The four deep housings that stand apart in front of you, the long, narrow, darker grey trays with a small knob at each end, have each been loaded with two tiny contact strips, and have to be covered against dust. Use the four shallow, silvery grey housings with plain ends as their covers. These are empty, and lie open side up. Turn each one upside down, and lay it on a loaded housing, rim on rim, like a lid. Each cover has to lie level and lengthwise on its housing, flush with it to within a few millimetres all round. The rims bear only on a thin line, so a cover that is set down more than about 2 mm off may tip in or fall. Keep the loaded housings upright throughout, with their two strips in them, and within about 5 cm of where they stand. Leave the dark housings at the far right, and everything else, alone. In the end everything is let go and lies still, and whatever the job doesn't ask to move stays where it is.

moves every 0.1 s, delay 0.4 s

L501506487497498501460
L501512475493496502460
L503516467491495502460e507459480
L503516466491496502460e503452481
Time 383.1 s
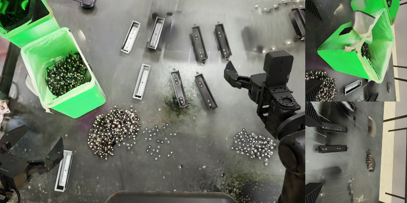C575 R558685332491560580599498512108e574676211 L416685280526558577595498469108e417640146

L504518463490496501474
L504517464491495501484
L504516465492495502494e506455491
L504516465491496502500e498452494
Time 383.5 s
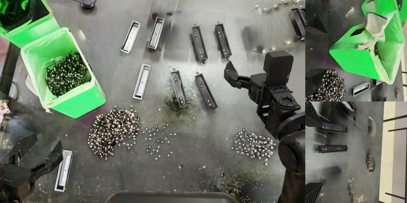C575 R558685332491560580599498512108e574676211 L416690269519567572597499475062e421630141

L505519466491497501500
L504517473493497501500
L503515478494497500500e491475502
L501512482495497500500e482474504
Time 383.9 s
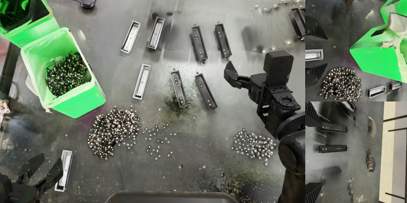C575 R558685332491560580599498512108e574676211 L416696257512574566598500482047e424616137

L502509487497499500500
L502509492
L501510495499499500500e480492506
L500510495e473490508
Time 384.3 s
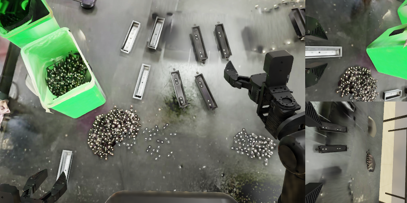C575 R558685332491560580599498512108e574676211 L417702246508580559599500487047e422605137

L502509494
L501508495498500500500
L501506497e479493508
L501505499e475491510
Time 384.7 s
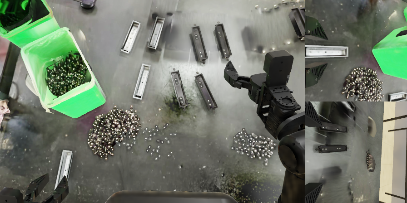C575 R558685332491560580599498512108e574676211 L417705245507581559599500488047e416601139

L502507495
L500506496
L500503498e490497505
Le490496505
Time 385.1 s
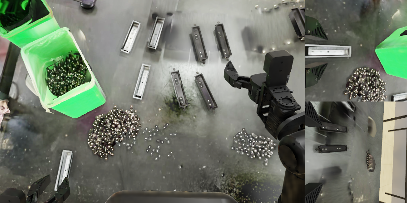C575 R558685332491560580599498512108e574676211 L417708244507581558599500488047e410599141

L501501498
L500501498
hold
hold
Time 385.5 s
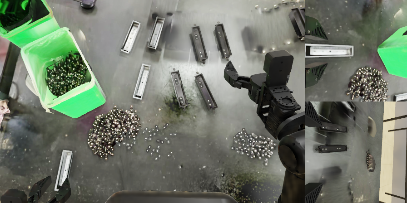C575 R558685332491560580599498512108e574676211 L417709243507581558599500488047e406598143

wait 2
L499508499
L498515497
L498517498
Re510497500 L498516498499500500500e490510504
Re510497500 L499509500499500500460e491505504
R504501500 L500502501500500500460
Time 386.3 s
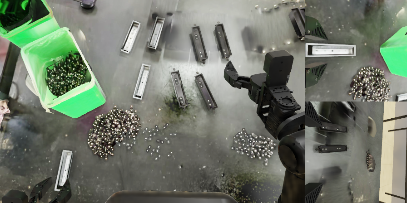C575 R558685332491560580599498512108e574676211 L417711242507582557599500488047e405598143

L500500501501500500463
L500500500500500500480
L500500500500500500480
L500500500500500500480
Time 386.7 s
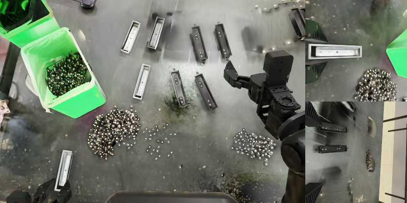C575 R558685332491560580599498512108e576675211 L416716241507582556599500488021e402602144

R496495500499499504460 L502486504
R492491499497498508460 L504472507501500498490
R490486500497498510460 L513469513503501494490
R490483501497498511460e502497523 L519474516503501491490e493487506
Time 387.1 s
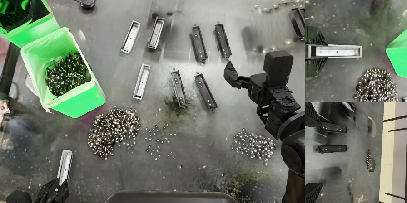C575 R558685331491560580599498513108e575676212 L416716241507582557599500488022e402600144

R490483502497499510474e516493520 L521477517503501491490e489492507
R495484502496499510484 L525480518504502490490
R493483501496498512493 L528482519504502488490
R494486502497498510500e512493513 L526484519504502489490
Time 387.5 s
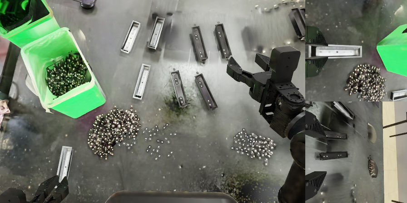C575 R552681330480562576598512516063e573676217 L421706245514580558599492488022e402596145

R493487501497498510500e518492509 L526485519505502489490
R490487500496498510500 L528484520505502488490
R490488500496498509500 L526485519504501488490e485514508
R489487500496497510500e527488501 L527485518504502488490e484516509
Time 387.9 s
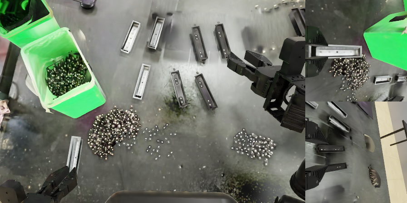C575 R549675330468562572594528518047e578673224 L431699252527574561596477486022e399598147

R489487499496497511500e531486498 L528485518504502488490
R491491497495498509500 L526486518504501489490
R489491497495498509500 L526485518504501488490
R488488498496497510500 L528484519504501487490
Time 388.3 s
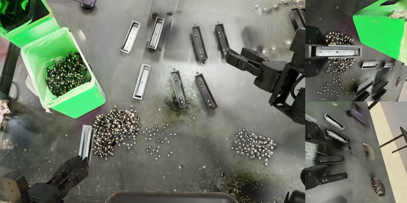C575 R544669330456559568588543519047e584670226 L442693259540565564591462482022e394604149

R489488499496497510500e513492502 L526485518504502489490
R490488500496498510500e513492502 L525484519504501489490
R489488498496498509500 L526483520503501488490
R488488498496497509500 L526482519503501488490e488527519
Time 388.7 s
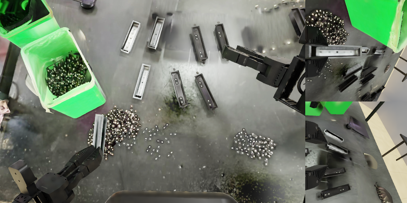C575 R540665329447557563581555519047e591667226 L452688265550555567584449479022e391612152

R489488499496497510500 L525481520502501488490e488527521
R490487499496498510500 L525481520501500487490
R489487499496498510500 L525479521501501488490
R493493499498498506500 L515487513501501493490
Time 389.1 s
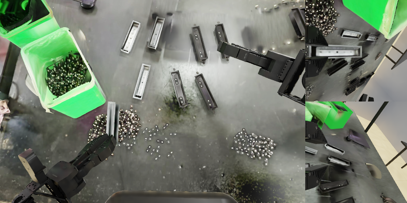C575 R536660328437551558572567518047e595665227 L462681273559543568574437476022e387623157

R493493499498498506500 L514486513501500493490
R490488498497498509500 L518483517499500490490
R488486499496498510500 L523477521499500488490
R492492500498498506500 L514485514500500493490
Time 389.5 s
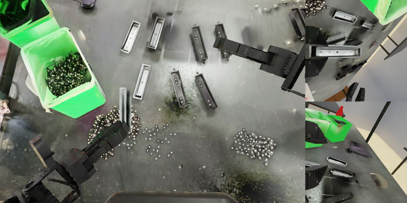C575 R532655328429545554561577517047e595664229 L471674280566533568562426475022e385634165

R492492499498498506500 L514484513500501493490
R489488498497497509500 L517481518498500491490
R488487498496497511500 L520475522498500489490
R493492500497499507500 L513483514499500493490
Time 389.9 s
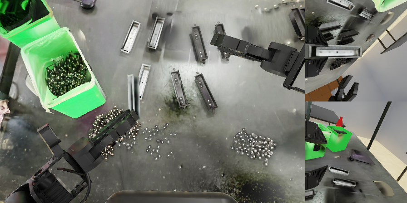C575 R529651328423538550551585515047e594664230 L479667287569524568551417477022e385645173

R492492499497499506500 L512483514499500493490
R489488498497497509500 L515480518496500490490
R488487498496497510500 L518474522496500489490
R492492499497498506500 L511482514499500494490
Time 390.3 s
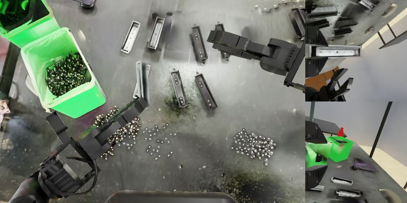C575 R525647327417531547541591513047e593664231 L485660294572518567541411480022e388655181

R492492499498498506500 L511482514499499493490
R490489499497498509500 L514479519495499491490
R488487498496498511500 L517473522495500489490
R492492499497498507500 L510481514499500493490
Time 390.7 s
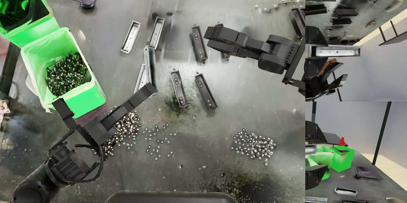C575 R522643326413523543530595510047e592665232 L491652300574513566530406485022e393663189

R492492499497498506500 L510483514498499493490e521515516
R491489499497498508500 L513481517496499492490
R490489498497498508500 L513477517497500491490
R492492498498498506500 L511482513498500493490
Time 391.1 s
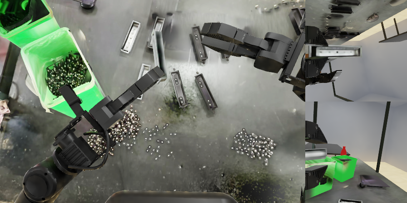C575 R518639326410514540519598506047e589666232 L496645307574508566519402491022e401671198

R495495499499498504500 L506490508499500496490
R496495499499499504500 L506492506499500496490
R495494499499499504500 L505492508498500496490
R495495498499499503500 L505491507498500497490
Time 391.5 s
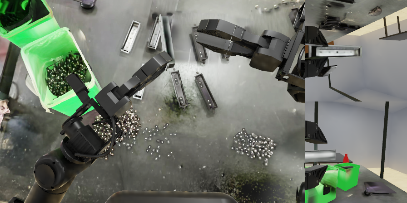C575 R516635326408507538509600503047e587667233 L501638313574504567509400496022e409676204

R496496499499499502500 L503493506499499498490
R497497499499499502500 L504494504499500497490
R497497499 L503496504
R497497499499499502500 L502496504499500498490
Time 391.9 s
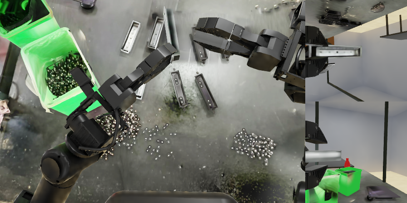C575 R514634326407503537504600502047e586667233 L503635316575502567504400499022e413678208

R497497499 L502495503
R497497499499499502500 L503495503499500498490
R498497500 L502496502
R498498500 Le496499503
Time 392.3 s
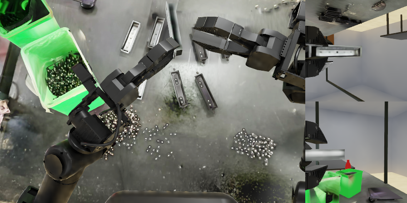C575 R514633325407502536502600501047e586668233 L504633317575501567502400500022e415679210

R498499500 Le494498502
R498499499
hold
hold
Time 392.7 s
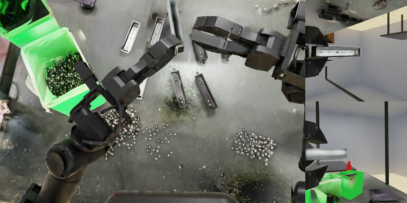C575 R513632325407501536501600500047e585668233 L505632318574501567500400501022e416679212

hold
hold
hold
hold
R490500504
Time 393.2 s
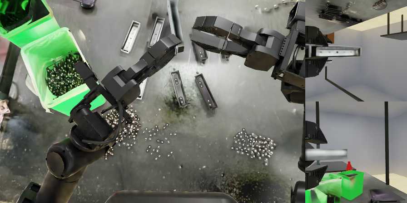C575 R513632325407501536501600500047e585668233 L505632318575501567500400501022e416679212

R480500509
R477501510499499501500
R479501509
R488501506500500500460
R496500502500500500460e503498502
R501500501500500500463e506498500
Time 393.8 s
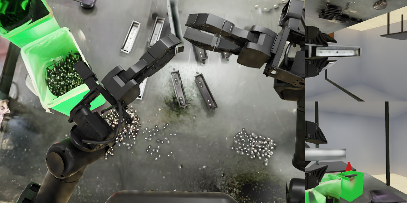C575 R508632327406500535500600500047e582668235 L505632318575500567500400501022e415679212

R501501500500500499480
R501501501500500499479
R501501501500500500479
L500501500500500500526
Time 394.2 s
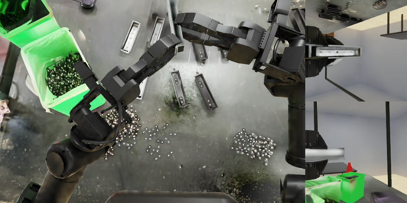C575 R504632329406500535500600499022e580668238 L505632318574500567500400501022e415679212

L499501499500500500526
R514504497500500497490 L488504491500500502523
R527508493501500495490 L476506484500501504510
R527518498502500488490 L479517495500502511500e465485496
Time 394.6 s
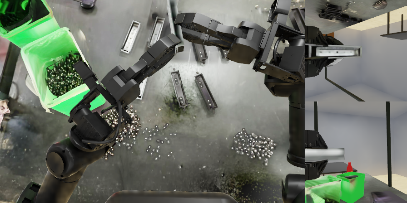C575 R504632329406500535500600500022e581668238 L505632318574500567500400501023e415678212

R518528504503500482490 L487526509501503516500
R513528506504500481490 L491528517501504518500
R512528505504499481490 L492528520500504519500
R513528505503499481490 L493527521501504518500
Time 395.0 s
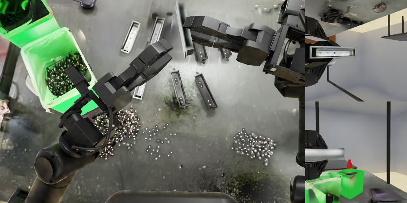C575 R511636328406508535509600500022e587665237 L499636314576506565507400501046e407675211

R513528506503499480490 L494527520501504518500
R512528506504499480490 L494529519500504518500
R512528505504499481490 L495527519500505518500
R512528505503499481490 L495528519500505518500
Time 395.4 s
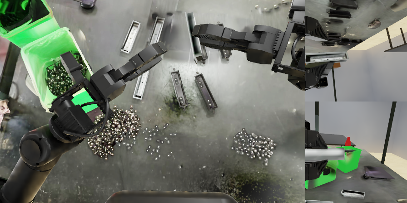C575 R517648330412532535536593505022e593660240 L496648321576525560533406498047e398669220

R512528505503499481490 L495527520500504518500
R512528505504498481490 L494528520500504519500
R512528505504498481490 L494528520501505518500
R512528505503499481490 L494528520501504518500
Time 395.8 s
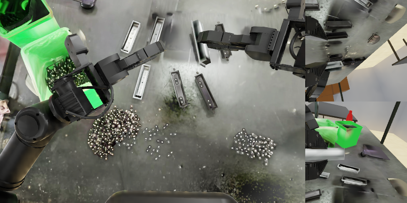C575 R523661333424554537561579509022e597656243 L494660328571545555556418495047e394664232

R512527505503499481490 L494528519500504518500e512492528
R511527504504498480490 L497526519500505518500
R511527505504498480490 L496527520500504518500
R510527504503498481490 L496527520500505518500
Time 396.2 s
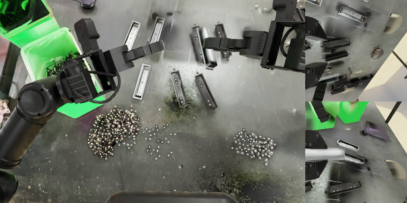C575 R529673335442571539580559513022e597653247 L492672335559562551576436490047e395659244

R509527504503498482490 L496528519500505518500
R510528504503499481490 L495527520500504518500
R509526504503499482490 L496526517500504517500
R502516501502498490490 L498515511500503510500
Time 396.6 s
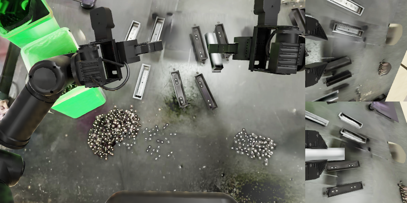C575 R535684338464583542593532516022e596652249 L490684342544576547589458484047e401655255

R501510500501498493490e501497503 L498513509500502508500
R503510501501499493490e502496503 L497514510500502510500
R503509502501499494490 L499514509500503509500
R502507501501499495490 L499511508500502507500
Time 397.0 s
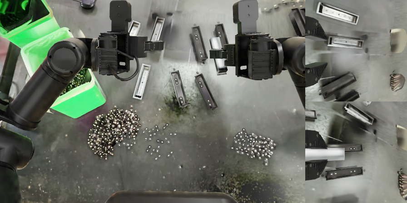C575 R539694340484588545598510517022e594652251 L488693348529584546595478479047e407651264

R501505500501500497490 L499507505500501504500
R498503499 L501505504500501504500
R497501499 L500505504500501504500
R498501499 L501505504500501504500
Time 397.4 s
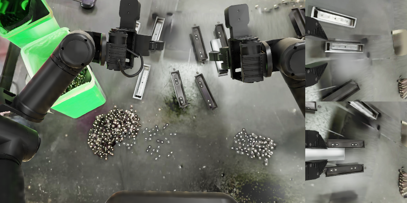C575 R541697340491588546598501518022e594652252 L487699352520587545597490476047e411649268

R498501499e503496502 L500505504500501503500
R498501499e504495502 L500505503500501503500
L500505503500501503500
L500504503500501503500
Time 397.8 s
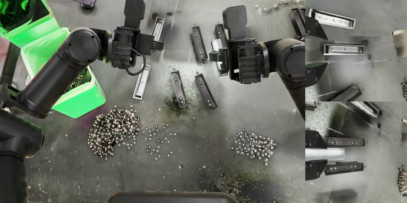C575 R541697340492588547598500518022e593652252 L487701353517588545597495475047e413648269

L501502502
Le504503499
hold
hold
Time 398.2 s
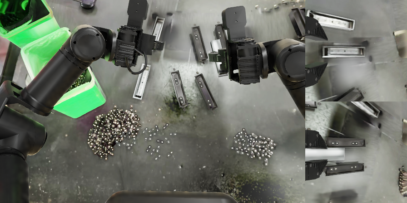C575 R541698340492588546598500518022e594651252 L486703354513588545596499473047e415647271

hold
hold
R505502514 L502504505
R510505528 L503507509
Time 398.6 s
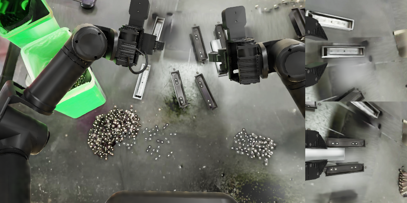C575 R541698340492588546598500518022e594651253 L487703355513588545596500473047e417647271

R509503521 L502504506
R508503521 L502503507
R509506528 L503505509
R512505531499500499490 L503506509
R507503521 L502504506
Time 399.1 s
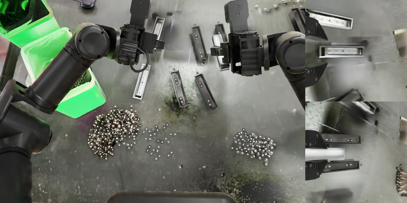C575 R543699346491588547598500518022e593649256 L487705356513589545596500473047e418647272

R506505516 L501505505
R505509514 L502505505
R505510512 L501505504
R503507509 L502503503
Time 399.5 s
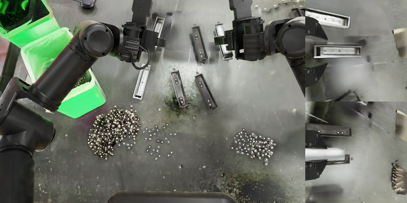C575 R547701356491588546598500518022e591645261 L488707359513589545596500473047e420646273

R501507505500500500507 L501504503
R500507502 L501503502
R500508500 L500503501
R501509500 L501502501
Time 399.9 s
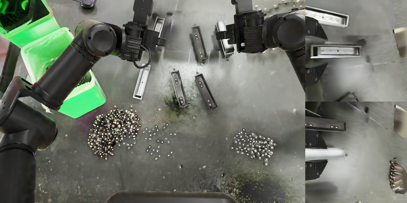C575 R549704362491588546598500519022e589643264 L489709361513589545596500473047e422646274

R501509499 L501503501
R500508499 L501503501
R500508500 L501503501
R500507500
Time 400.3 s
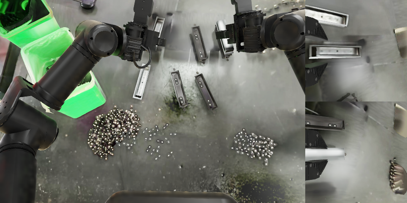C575 R549706363491588546598500519022e589643264 L489711362513588545596500473047e422646274

R500504499
R500502499
R500502499
R500502499
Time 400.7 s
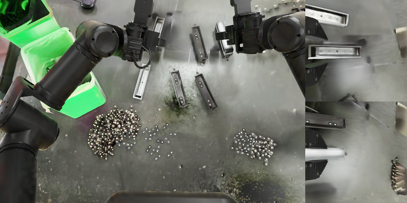C575 R549708363491588546598500519022e589643264 L489712362513589545596500473047e423646274

R500502499
hold
hold
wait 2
L500505500
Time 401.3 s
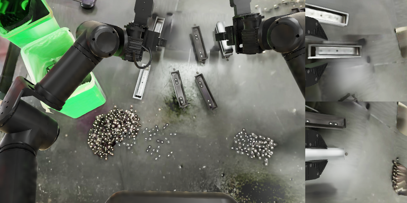C575 R549708363491588546598500519022e589643264 L489712362513589545596500473047e423646274

L500509500
R500502500 L500512499
R500503500 L500513499
R500502500500500500525 L500508499500500500460
R499501500500500500525 L499504498500500500460
R499501500500500500519 L500501499500500500463
R499501499500500500507 L499501499500500500479
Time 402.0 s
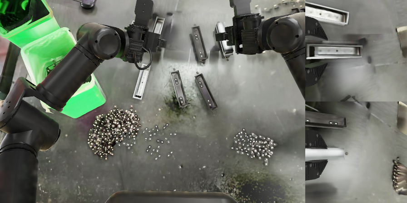C575 R549709363491588546598500518022e589643264 L489715362513588545596500473047e423646274

L499501499500500500479
L499501499500500500479
hold
hold
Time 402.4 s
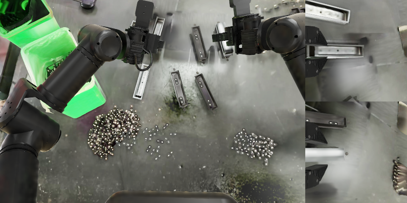C575 R549709363492588546598500518045e589644264 L489716362513588545596500473022e424647273

R500485500 L499485499
R500470500 L499470498500499499490
R496455498500500507500 L505454496500498492490
R491449493499500513500 L508447491500497486490
R492457490498501516500 L507455487500497483490
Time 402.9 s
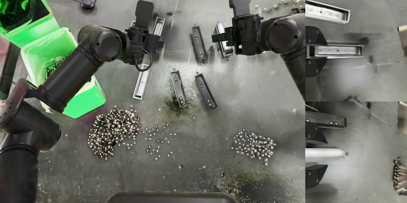C575 R549709362492589545598500519045e589643264 L489715361512589545596500473022e422647273

R490466489498501518500 L509464484500496481490
R491473486497501518500 L509469482500496481490e483521476
R490474485496500518500e518496490 L509470481500496481490e486521475
R490473485497500518500e518495489 L509469481500496481490
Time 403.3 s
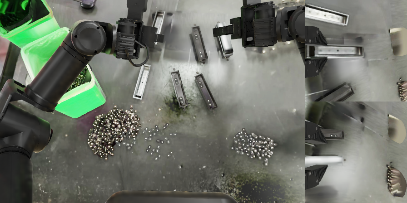C575 R545693359480588543597513519045e591641264 L491699358522587544596487476022e417647271

R491474486497501517500 L508469481500496481490
R489474485496501517500 L509468481500496480490
R489474485496501518500 L508469481499496481490
R490473485497501518500 L508469481499496481490
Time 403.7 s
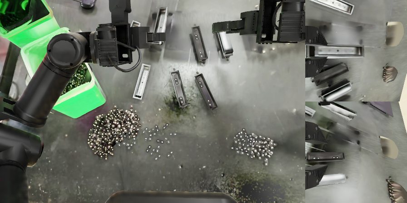C575 R539679353454580539589542517045e597640260 L494685350544577546589459483022e409655261

R490474485497501518500 L508468481500496481490
R489473485497501518500 L507469481499496481490
R489474485496501518500 L508469481499496481490e507520471
R488474485496500518500 L509468481500495481490e512521470
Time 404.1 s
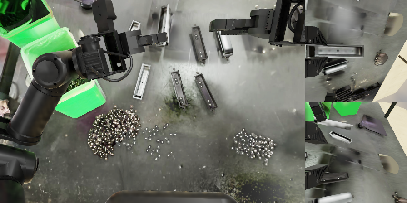C575 R533668346435567536575565514045e602641255 L498672342561563548575435488022e406662251

R488474485497500518500 L509468480499496480490
R489474485497501518500 L508468480499496480490
R488474484496501518500 L508468481499496481490
R487474483496500518500 L509469480500496481490
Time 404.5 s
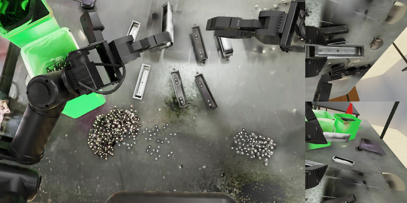C575 R527657340419549533555583510045e604645249 L501660335573546552556418494022e407669240

R487473484497500518500 L508468481500496480490
R488473484496501518500 L507469480499496481490
R487473484496501519500 L507469481499496481490
R489478486497500516500 L506473483499497483490
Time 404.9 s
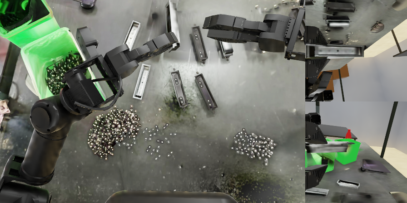C575 R522647334410531532534594506045e604649243 L504649328579528555535406497022e411675229

R491482488498500513500 L506478485499497486490e505503482
R496489494499500507500 L503487492500498493490e497500492
R499497498 L503496495
hold
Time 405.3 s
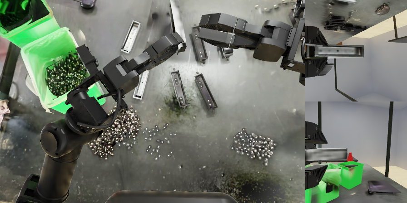C575 R517636328405508532509600502045e602655237 L507636321580507559509400500022e419679218

hold
hold
hold
R491500503
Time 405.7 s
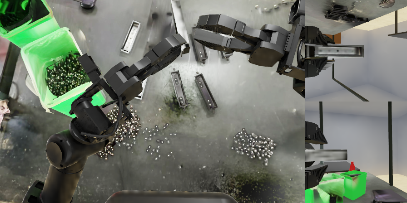C575 R515632326405500531500600500045e600658235 L508632318579500561500400501022e420680214

R481501506
R477502506499500500500
R478501505 Le487496505
R487500503499499500460 Le487496505
R495499500500499500460 L502501499
R500500500500500500465
R500502500500500500479
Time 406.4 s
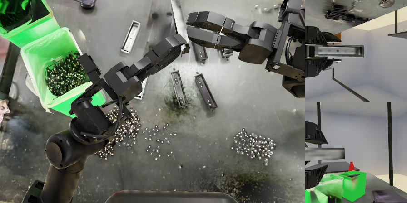C575 R509633328405500532500600499045e596660237 L507632318579500561500400500022e420680214

R500502500500500500479
R500502500500500500479
L499500499500500500526
L498500498500500500526
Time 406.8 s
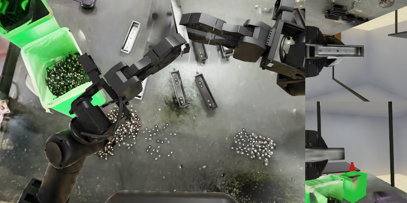C575 R506632329405500531500600499022e595660238 L508632318579500561500400500022e418679215

R512504497500500497490 L486502491500501502523
R524507494501500495490 L473507486499501504510
R520504497501501496490 L479506492500500503500
R509514502502501491490 L485516503500502509500
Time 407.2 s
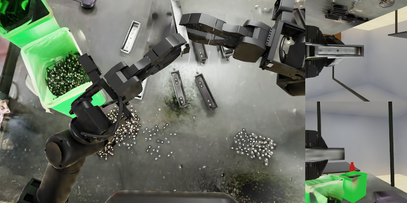C575 R506633329405500531500600499022e596660238 L508632317580500561500400500037e415678214

R503523503503500484490 L484526511499505516500
R503526504504499481490 L479530519500505519500
R503525505505499481490 L481529520500505519500
R503526505505499481490 L482530520499505519500
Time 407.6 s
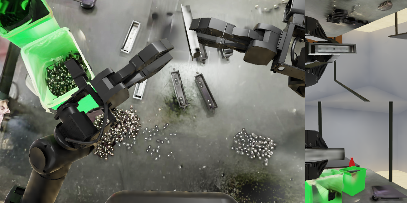C575 R512637328406508532509600500022e600657237 L501635314582505558506400500046e407675213

R503525505505499481490 L482528520500506519500
R502525504505499481490 L483529520499506519500
R502525504504499481490 L482529520499505519500
R502525504504499481490 L483529519500506519500
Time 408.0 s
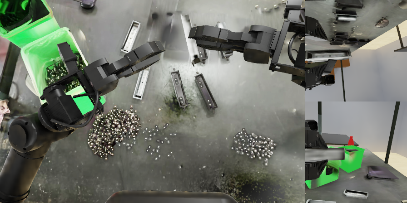C575 R514650330411533532536593505022e602653240 L494647321582528551533406499046e396668224

R502524505505499481490 L483529519499506519500
R501525504505499481490 L483529519499506519500
R501525504504499481490 L483529519499506518500
R500525504504499482490 L482529520500505519500
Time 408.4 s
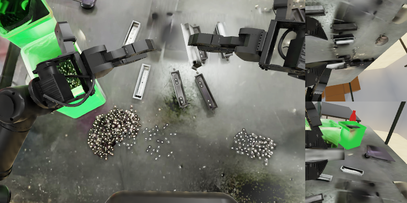C575 R515660331422552534558581509022e602651244 L488658327577547544554416495046e390660235

R500524505505499482490 L482529520500505519500
R500525504504498481490 L484528519499506518500
R499524503504498481490 L484528519499506518500
R500525505504499481490 L484528519499506519500
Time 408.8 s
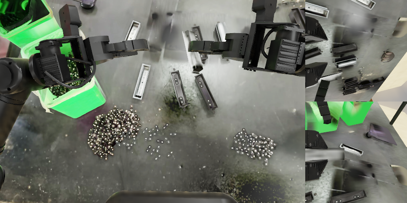C575 R518673334442572537580558513022e600649249 L481671335563569537576436489046e390652248

R500526504504499482490 L484528518499506519500
R500526504504499482490 L483528519499506519500
R500525504504499482490 L484527518499505517500
R498515502502498489490 L490516511500503511500
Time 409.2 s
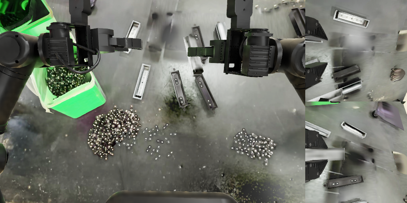C575 R519685336464584541593532517022e595649254 L475683342546583531589458482046e395645260

R498509501501499494490 L492513508500503509500
R502507503502500494490 L490515509500503510500
R499508501501500494490 L492515509499503509500
R499506502501500495490e498494506 L493512508499502508500
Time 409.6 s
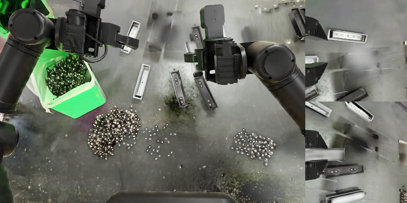C575 R520694337482588544598511518022e590650257 L470692348530591528594477475046e402641268

R499503502501499497490e502493506 L496507505500501505500
R502500502 L496506503500501504500e499490505
R502499502 L495507503500501504500e499488505
R501499501 L493506504500501504500
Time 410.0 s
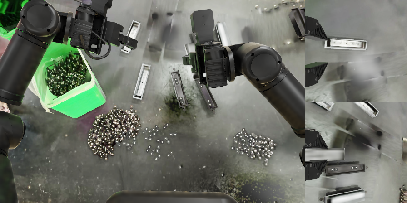C575 R520698337490589545598502519022e587650259 L466698351518595527595490471046e407637273

L494506504500500504500
Re505493503 L496505503500500504500
Re505492503 L497505503500501503500
L496505503499501503500
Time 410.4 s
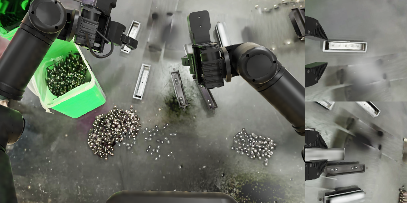C575 R520698337491588546598500520022e588649260 L466700352515595527595494469046e408634274

L497504502e501491504
L498502501e498492502
L496501501
L498501501
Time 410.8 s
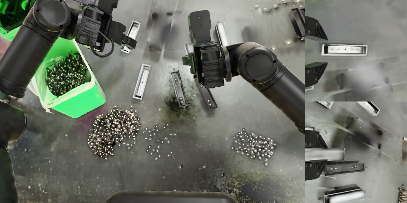C575 R520698338491588546598500519022e589648260 L464702354510596526595499468046e409633276

hold
hold
hold
hold
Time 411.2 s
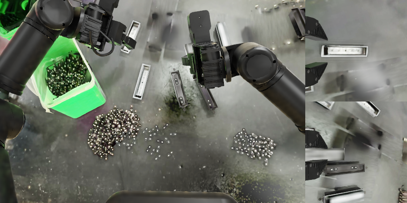C575 R520698338491588546598500519022e589647260 L464702354510596525595499468046e410631277

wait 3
R504502514 L501504503
R509504528 L502508505
R514505536 L504509505
R512505535 L503509506500501500500
R511504532 L503508505
R508502522 L502506503
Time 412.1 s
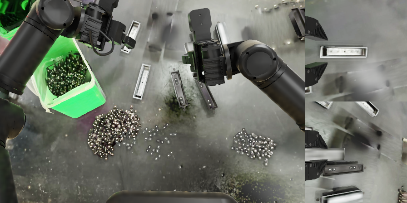C575 R522699343490588546598501520022e588646262 L464704355509596526595499468046e411631277

R506505517 L502506502
R504509514 L501506502
R505509512 L502506502
R504507509 L502505501
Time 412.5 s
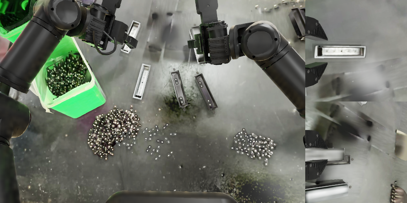C575 R526700354490588546598500519022e586642267 L465707357509596526594500467046e413631278

R502508505500500499507 L502504501e500495502
R500508502 L501504500e499495501
R499508501 L497503500
R500508500 L498503500
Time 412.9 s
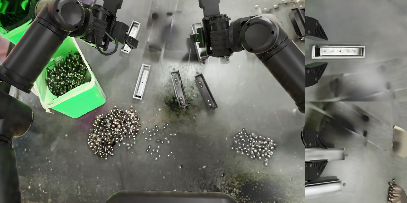C575 R528703360491588546598500519022e584640269 L465710358509596526594500467046e414631278

R500508500 L500503501
R500508500 L500503500
R500508500 L501503500
R500506499 L501502499
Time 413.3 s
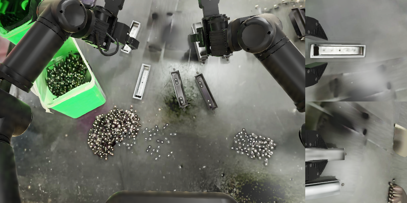C575 R528706361491588546598500519022e583640269 L465711358510596526594499467046e414630279

R500504498 L501502499
R500502499 L502501499
L502501499
hold
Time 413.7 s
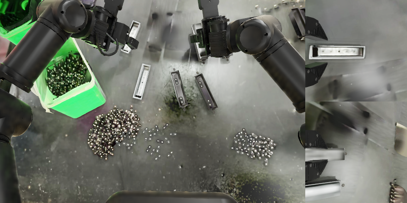C575 R528708361491588546598500519022e583641269 L465712359509596526595500467046e414630279

hold
hold
hold
hold
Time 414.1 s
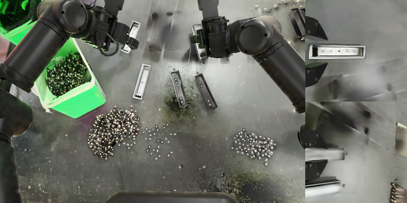C575 R528708361491588546598500519022e582641269 L465712359509596526594500467046e415631279

hold
L500505499
L500510499
R500502500 L500512499
R500503500 L500511500
R499502500500500501525 L500506500500500501460
R499501500500500501525 L499502500500500501460
R500500500500500500519 L500500500500500500463
R501500500500500500507 L499500500500500500479
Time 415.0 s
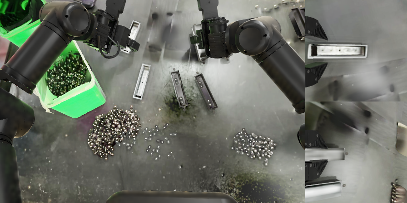C575 R528709361491588546598499519022e582641269 L466716358510596526594499467046e415632279

L499500500500500500479
L499500500500500500479
hold
hold
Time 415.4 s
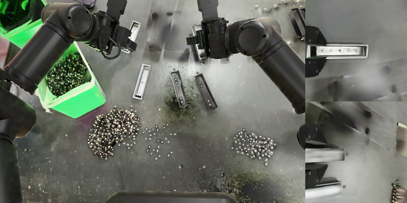C575 R528709361491588546598500519045e582641269 L466717358509596526594500467022e416632279

R500485500 L500484499
R499471499 L501469499500499499490
R497455498499500507500 L509453497501498492490
R496450493498500513500 L514448492501497486490
R499457491498501516500 L516456487500496483490
R497467488497500518500 L519466485500495482490
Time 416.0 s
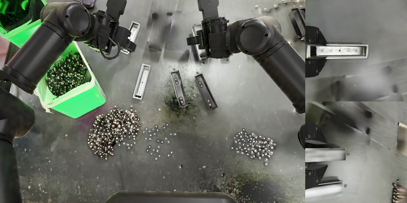C575 R528706360491589545598500519045e583640269 L465714357509596525595500467022e414632278

R498473485496500518500 L519470483499495481490
R498473486496501518500e516505486 L519470482499495481490
R497473486496501518500e514507486 L519469483500495481490e481518478
R496474485496500518500 L519470482500496481490e484519477
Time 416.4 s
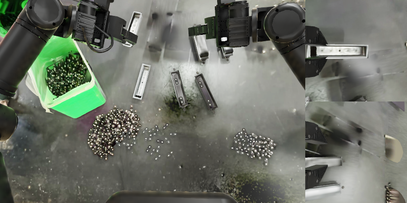C575 R525688355471586542595523519045e590638266 L472694352529592526594478474022e404632273

R497473485497500518500 L519470482499495481490
R497473485497500518500 L518469482499495481490
R498474486496501518500 L520469481499496481490
R498474486496501518500 L519469482499495481490
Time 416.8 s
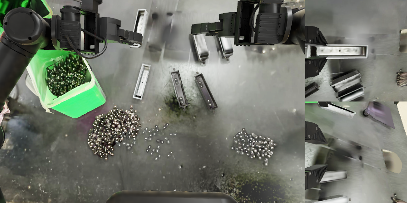C575 R523678350452579538588545517045e596639262 L479683346549583527587456480022e396636266

R497474486496500518500 L519469482499495481490
R497474485496500518500 L518470481499495481490
R497473485496501518500 L518469481499495481490
R498474485496501518500 L518470480499496482490
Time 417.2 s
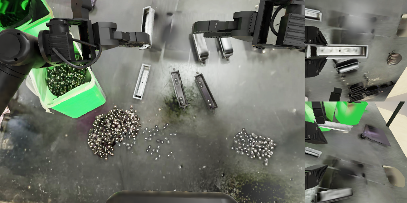C575 R521666344432565534572567515045e602640255 L486671339568568530573433487022e390642257

R497474485496500518500 L519469480500496481490e502521476
R497475486496500518500 L519469481499495481490e505524476
R497474485496500518500 L519469481499495481490
R497474485495501518500 L519468480499496481490
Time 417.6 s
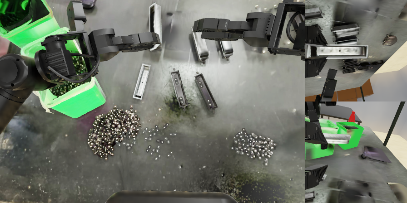C575 R518653337416544531549587510045e606643248 L495656331582545535550414494022e386649246

R497474485495501518500 L519469480499496481490
R497475485496500518500 L518469481499495481490
R497479487497500515500e494515486 L516473483499496483490
R497482489497500513500e494514488 L514477485499497486490
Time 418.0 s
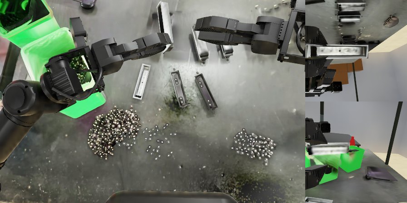C575 R517642331407521529524597505045e607647242 L502644324589522540525403498022e388657237

R499489494498500507500 L507488492500498493490
R500497498 L503496496
hold
hold
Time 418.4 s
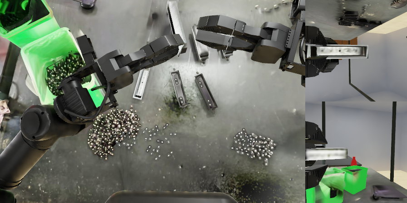C575 R515634326404504528504600501045e607650237 L508634318589504545504400500022e393664231

hold
hold
hold
hold
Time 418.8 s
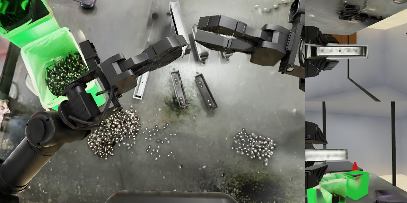C575 R515632325404500528500600500045e605652236 L509632317589500546500400500022e395666229

R490501503
R480501506500499501500
R475501504
R478501505
R487500503500499500460
R494499500500499500460
R498500500500499500464
R499501500500499500480
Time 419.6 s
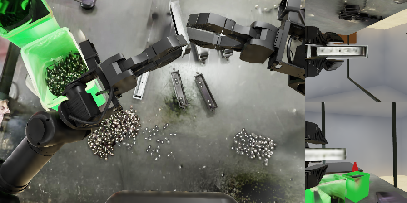C575 R508633327404500528500600500045e602654238 L509632317589500546500400500022e395666229

R499500499500500500479
R499500499500500500479
L499500499500501500526
L499500498500501500526
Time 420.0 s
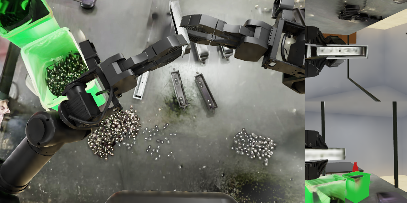C575 R506632328404500527500600500022e601654240 L509632317589500546500400500022e395666229

R512504495501499497490 L485502492499501502523
R525507490501500495490 L473506486499501503510
R524518489503500489490 L475517489500502510500
R513527485505499483490 L482528493499505517500
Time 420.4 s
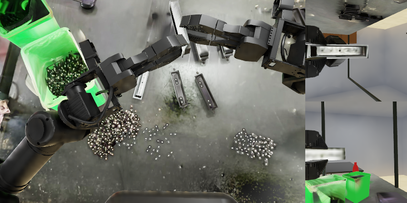C575 R506633327404500527500600500022e602654239 L508632317589500546500400500037e393664228

R508528485506499481490 L486529498498506518500
R507527484507499481490 L487528502499505518500
R507528484507498481490 L490529501499505519500
R507528484506498481490 L490529500498505519500
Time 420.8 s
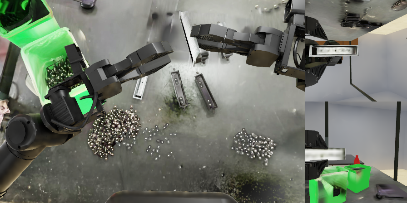C575 R513640322404514526515599504022e607650236 L500638312590512542513401501046e385658226

R508527485506499482490 L490528500498505518500
R507527485506499482490 L490528500499506518500e501493516
R507528484506498481490 L490529500499506518500e503496517
R507527484506498481490 L491527500498505517500
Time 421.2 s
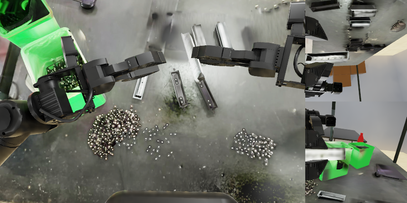C575 R515650317410534526538592512022e611647233 L496649313587534536537407500046e380651230

R506528484506498482490 L491528499498506517500
R506528483506498482490 L491528499498506518500
R506528483506498482490 L491528500498505518500
R505528483506498481490 L492527500499506517500
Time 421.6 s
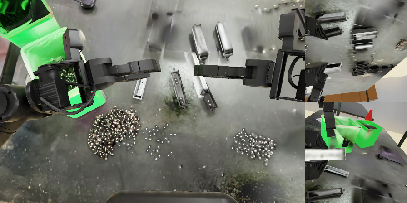C575 R519662311422556528561576520022e615644230 L491661313577557529560420498046e380647237

R505529483506498481490 L491528500499506518500
R504527483506498482490 L490528500498506518500
R505527483506498482490 L492528499498506518500
R503526483505498483490 L491528499498506518500
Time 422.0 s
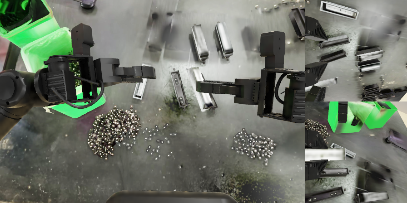C575 R522676304442574533581552527022e616643229 L486674313559578522580441493046e384646246

R502526483505498483490 L491528499498506518500
R502524484505498484490 L491526500499505516500
R499515488503498490490 L495517499499504510500e502485514
R498510492502498494490 L495515499499503509500e500482514
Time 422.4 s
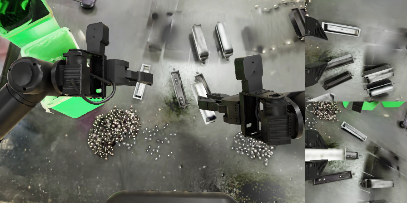C575 R526688298463585538591525532022e614645229 L482686313538591516592464487046e389645254

R501509495503499494490 L491515501499503511500
R501509494502499494490 L494516499499503510500
R500508494501499495490e500498504 L496513499499502507500
R499504497e503494505 L497508499499501504500e499485509
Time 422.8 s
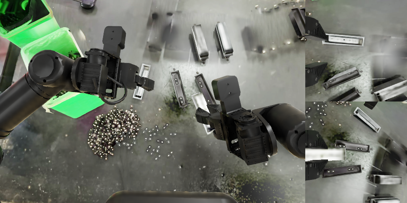C575 R527695293478588542594507535022e611649230 L479694313522597514596481482046e393643260

L497506499499501504500e497480510
L494505500500502505500
L497507498499502504500
L497507499499501504500
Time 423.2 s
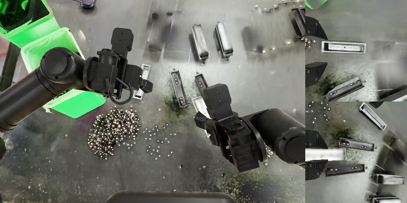C575 R527698291483589543593500536022e610650231 L478699313513598512597490479046e395640264

Re506491504 L497507499500501504500e501485508
Re506490505 L498506499500501504500e500481509
L495504500500501504500
L498503498
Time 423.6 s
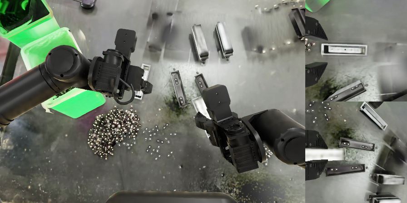C575 R527698291484589543593500536022e610649232 L477701313507599512597496477046e395635267

L500502498
L500501499
hold
hold
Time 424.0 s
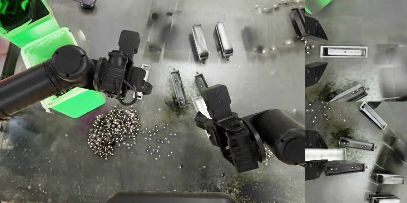C575 R527698292484588544593500536022e611647232 L476702313503599512597500477046e396632269

L500500498
hold
hold
hold
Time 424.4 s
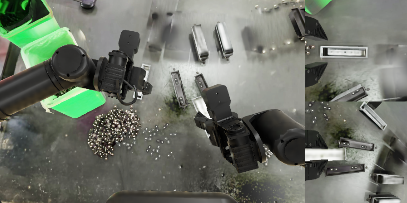C575 R527698292483588544593500536022e612647233 L476702313503599512597500477046e396632269

R502502514 L500505501
R505504529 L501510503
R507504537 L501513503
R507503538 L501513502e502494504
R505503534 L500511502e501491505
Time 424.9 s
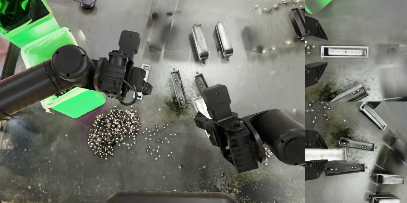C575 R527698292483588544593500536022e611647233 L476703313503599512597500476046e396632269

R504502525 L498506504
R503505518 L500506502
R502508515 L501507502
R502509513 L500508501
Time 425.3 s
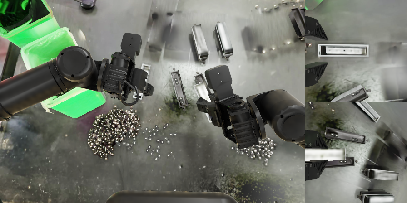C575 R530700307483589543593500536022e609646238 L477708314503599511597500476046e397632270

R501506509 L500506500
R501507504500500500507 L500505500e501494503
R500508502 L500505500e501493503
R500509499 L499504502
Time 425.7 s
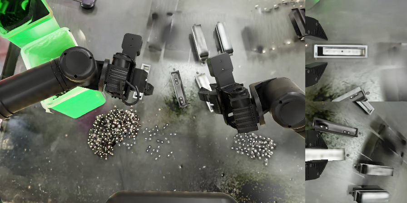C575 R531702313483588544593500536022e608647241 L477709315503599512597500476046e398631270

R499508499 L500503501
R499507499 L500503501
R499507499 L500503501
R500507500 L500504501
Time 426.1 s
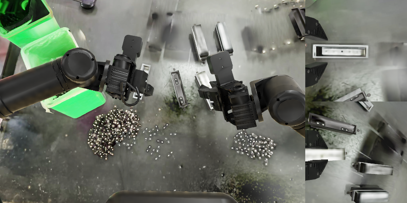C575 R532705315483588544593499536022e607647241 L477712315503599512597500476046e398630271

R500506499 L500503500
R499503499 L500502500
R499502499
R499502499
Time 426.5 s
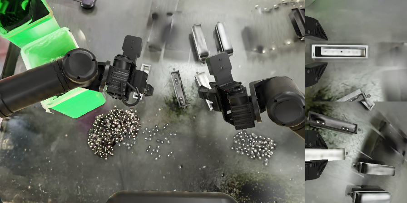C575 R532707315483588544593499536022e607648241 L477712315503599512597500476046e398630271

hold
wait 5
L500505500
L500509500
R501501500 L500511498
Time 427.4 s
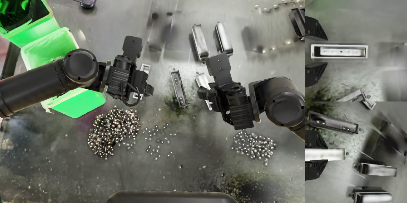C575 R531708315483588544593500536022e606648241 L477713315503599512597500476046e398630271

R501502500 L500510499
R500502500499499500525 L500506499500500500460
R500501500499499500525 L499502500500500500460
R500500500500500500519 L500500500500500500463
R499499500500500500508 L499499500500500500480
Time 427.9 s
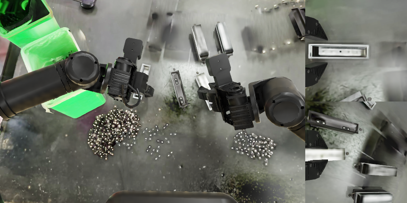C575 R531708315483588544593500536022e606648241 L477717315503599512597500476046e399631271

L499500500500500500480
L499500500500500500479
hold
hold
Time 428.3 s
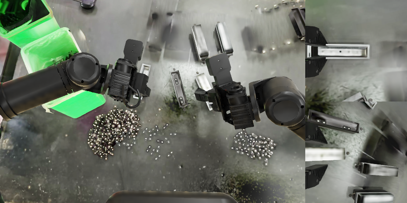C575 R532709315484589543593500536045e606648241 L477717315503599512597500476022e399632271

R500485500 L500484500
R500471500500500501500 L501469500500500499490
R498457505500501507500 L508454503501499492490
R498451507498501512500 L511449503501497486490
R498457509497502515500 L513455504501496483490
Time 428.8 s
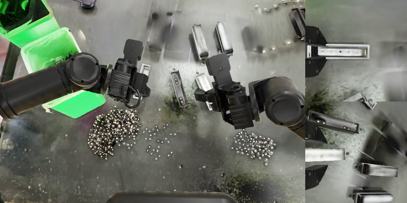C575 R531707314483589542593500536046e607647241 L476716314502599511597500477022e398630270

R498466510496503517500 L515463503501496482490
R498472508495503517500 L514468501500496481490
R499473508495503517500 L514469501500496481490
R498473508495503517500 L514470502500495482490
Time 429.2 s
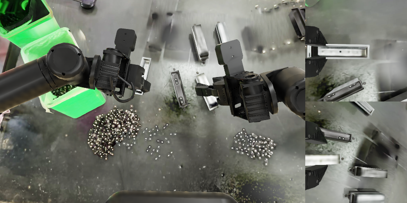C575 R529690315469587539592516536046e610642242 L480698315519598512597484480022e392626267

R498473507495504517500e504499493 L515469501500496481490e487506484
R497473507495503517500e503501493 L514469500500496481490e488507483
R497474506495502518500 L514469500500496481490
R497474506495503518500 L514469500500496481490
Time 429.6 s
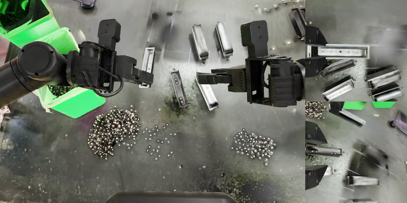C575 R526679317449579533585542531046e614638240 L486685315544589513590458486022e385625261

R498475506494503517500 L513470500499496482490
R497474506494503517500 L514470501499495482490
R497474507495502517500 L514470501500495482490
R496474506495502518500 L514470499500496481490
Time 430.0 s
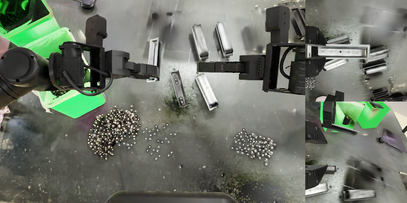C575 R523668319430565530572565525046e615638238 L492672316566574516575435490022e380626255

R496474506494502517500 L513470499500496481490
R496474506494503517500 L513470500499496482490
R496474507494503518500 L513470500499496482490e500513492
R496474506494502518500 L514469500500496481490e502515493
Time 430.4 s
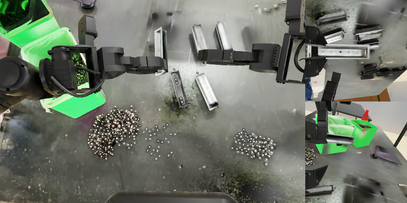C575 R521656321416547527553583518046e615639236 L498660316582553520555417495022e377628250

R496474506494502518500 L515470500500496481490
R496473506495503518500 L515470500500496481490
R496475506494503518500 L515469499500496481490
R496479505495502515500 L513474498499497484490
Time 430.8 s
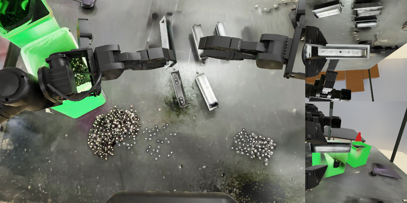C575 R519645322407527526530595510046e614642236 L503647316592530525531405499022e376631247

R497483504496501512500 L511478498499498487490
R499490503498501507500 L506488500500499493490
R501497502 L502496499
R501500501
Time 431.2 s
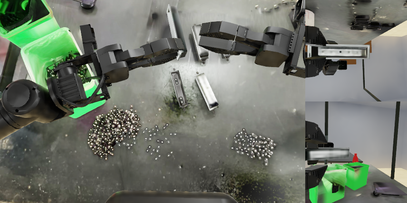C575 R517635324404505528506600502046e612646235 L509635317595506531506400500022e377635246

R501500501 Le502505499
Le502505499
hold
hold
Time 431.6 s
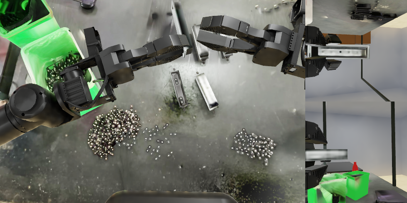C575 R516632325404500528500600500046e610647235 L510632316595500532500400500022e378638246

hold
hold
R490500503
R479501505
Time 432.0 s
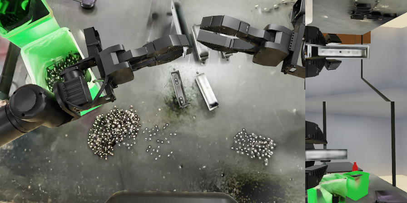C575 R516632325404500528500600500046e610648235 L510632316595500532500400500022e378638245

R474500503500498500500
R476500503
R486499503500499500460
R495500500500499500460
R499500500500500499464
R499500499500500499479
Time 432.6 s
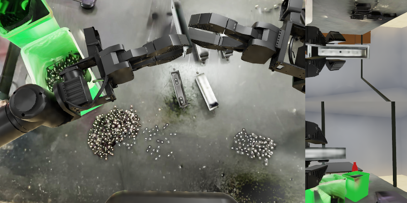C575 R509632327404500528500600500046e607650238 L510632316595500532500400500022e379638245

R499500499500499500479
R500500499500499500479
L500500499500500500526
L499500499500500500526
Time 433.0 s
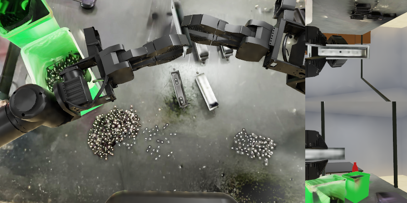C575 R507632328404500528500600500022e605650240 L510632317595500532500400500022e379639245

R511504494501500497490 L485500496500500500523
R522508489501500495490 L471500494500500500510
R516514490502500491490 L464499499500500500540
R503518491503500488490 L464497502499500500540
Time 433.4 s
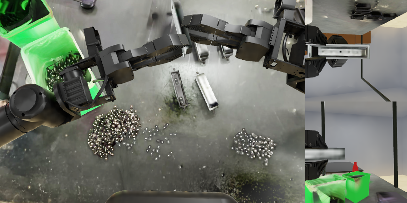C575 R507632328404500527500600500022e606650239 L510632316595500531500400500037e377637244

R497519490503500487490 L463498507499499501540
R497523489504500485490 L465498508500499501535
R496527487505500482490 L465497510500499500524
R495528486505500481490 L478497508500499500514
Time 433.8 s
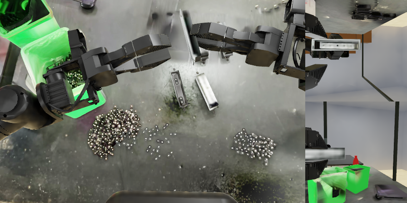C575 R512638323404511527512599503022e610647236 L497631315595499531499400500073e372631238

R494528485504499481490 L492499505500499501505
R494528485504499482490 Le501504498
R494527486505499482490 Le501505498
R494527486505499481490
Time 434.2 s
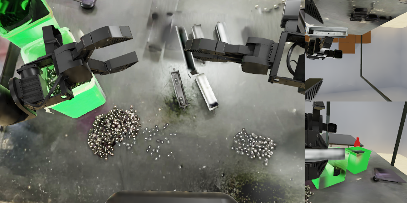C575 R511647320409530529533594508022e613645235 L486630317595500531500400501105e368625234

R494527486505500481490
R493526485505499482490
R491526484504499483490
R492526486505499482490e484514510
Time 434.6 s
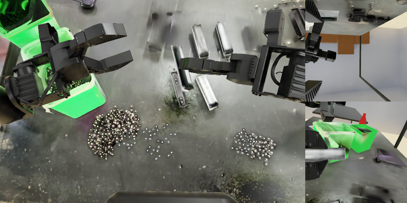C575 R509661313423555531561578513022e613644235 L485630318595500531500400501108e368625233

R491526485505499482490
R490525485504498483490
R490525484504498483490
R491526486505499482490
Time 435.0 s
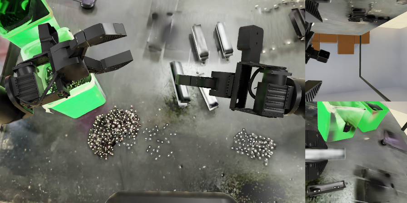C575 R508672309439571535578560516022e610646237 L485630318595500532500400501108e368625233

R490525485504499483490
R492515489502498491490
R493512492502499492490e492498511
R498514495503500490490e491497514
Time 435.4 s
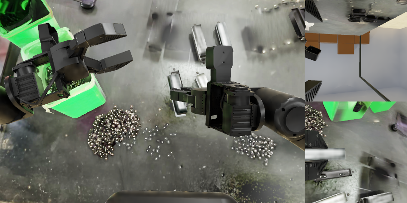C575 R506683304460583539592535520022e603651242 L485630318595500532500400501108e368625233

R495514492502499491490
R496512495502499492490
R497507497501499496490e496495510
R498505498501500497490e500492511
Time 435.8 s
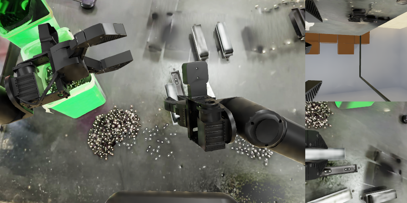C575 R504690299474587542596518521022e596655246 L485630318595500531500400501108e368625233

R500505499502500495490
R498505497501499496490
R498505499501500497490
R500505500501501496490e500483518
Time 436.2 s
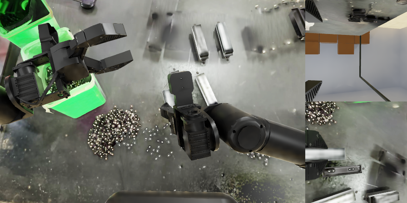C575 R503694297482588544597509522022e593655250 L485630318595500531500400501108e368625233

R501505499501500496490e500480520
R501504500502499496490
R500502501
hold
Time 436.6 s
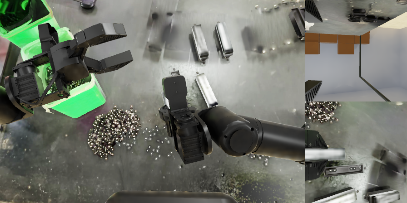C575 R502697296487589544597504522022e592651254 L485630318595500531500400501108e368625233

R500499502
hold
hold
R504502514
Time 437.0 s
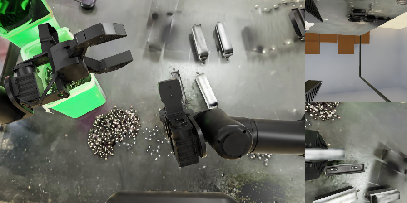C575 R502698295489588545597500523022e592647258 L485630318595500531500400501108e368625233

R508504528
R513504537
R514503537
R513503533e506482509
R509501524e504485508
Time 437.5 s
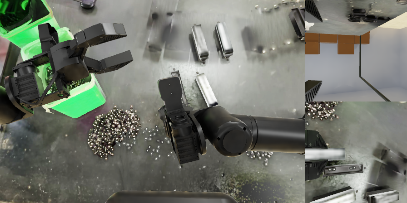C575 R503699300489589545597500524022e593645259 L485630318595500531500400501108e368625233

R507504518
R505508514
R506509513
R505507510
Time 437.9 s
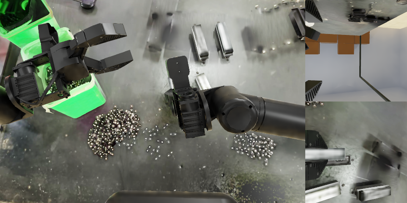C575 R507700313489588546597500523022e595641262 L485630318595500531500400501108e368625233

R503507505499501500507
R502508502
R501508501e500497502
R500509500e500497502
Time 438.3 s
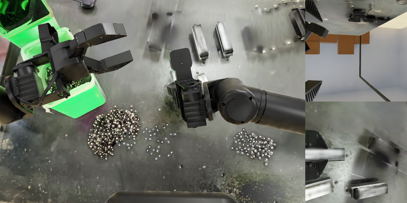C575 R509703317489588546597500523022e595639263 L485630318595500531500400501108e368625233

R501507501
R501507501
R500504501
R500502499
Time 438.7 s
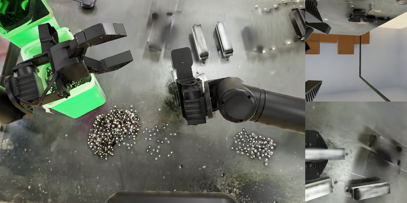C575 R509706318489589545598500522022e595639263 L485630318595500531500400501108e368625233

hold
hold
hold
R499501499
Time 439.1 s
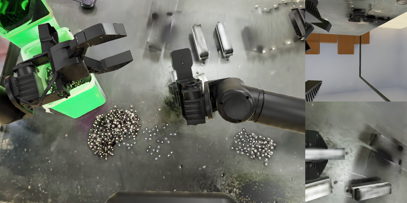C575 R510708318490589545598500522022e595639263 L485630318595500531500400501108e368625233

R499502499
R500503499
R500503500500499500525
R500502500500500500525
R501501500500500499519
R501501500500500499507
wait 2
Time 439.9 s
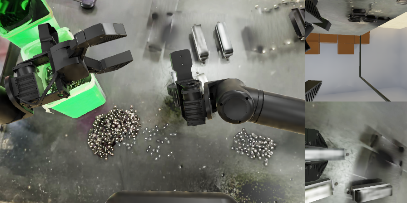C575 R509709318489589545597501523039e595639263 L485630318595500531500400501108e368625233

hold
hold
R501485500
R502469500
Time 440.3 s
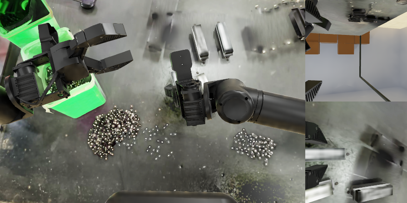C575 R509709318490589545597500522045e595638263 L485630318595500531500400501108e368625233

R507452501
R514445500
R522444498502500501540
R527446497502500501540
R526455497501500500540
R522461499502501500536
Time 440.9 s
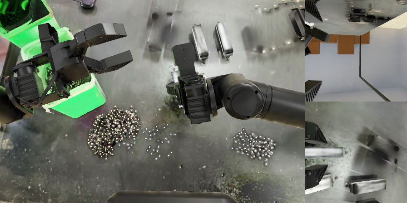C575 R512697316490589544597500523045e597634264 L485630318595500531500400501108e368625233

R512478500501500500525e512480496
R504491501501500501515e506487499
R501498500500500500506
hold
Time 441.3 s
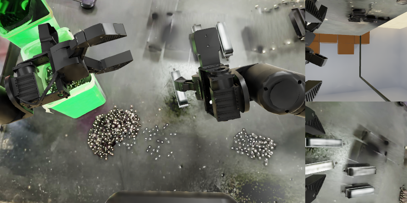C575 R522676314490589544597500522093e606624261 L485630318595500531500400501108e368625233

hold
hold
hold
hold
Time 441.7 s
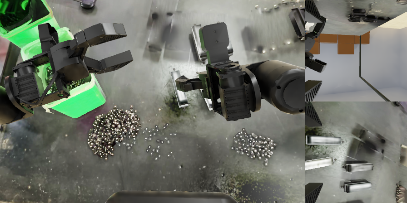C575 R523674314490589545597500523108e608620260 L485630318595500531500400501108e368625233

hold
hold
hold
hold
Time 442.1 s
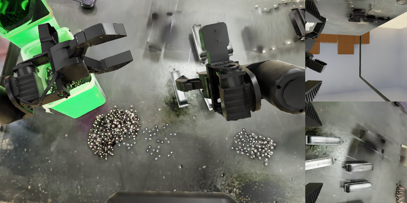C575 R523674314490589545597500523108e608620260 L485630318595500531500400501108e368625233

hold
hold
hold
hold
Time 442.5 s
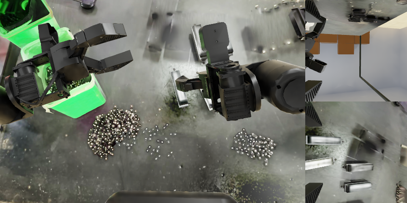C575 R523674314490589545597500523108e608620260 L485630318595500531500400501108e368625233

hold
hold
hold
hold
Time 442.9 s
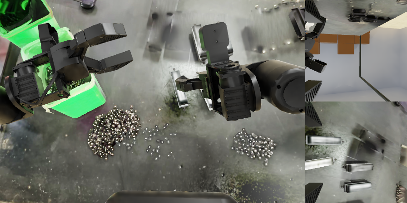C575 R523674314490589545597500523108e608620260 L485630318595500531500400501108e368625233

done
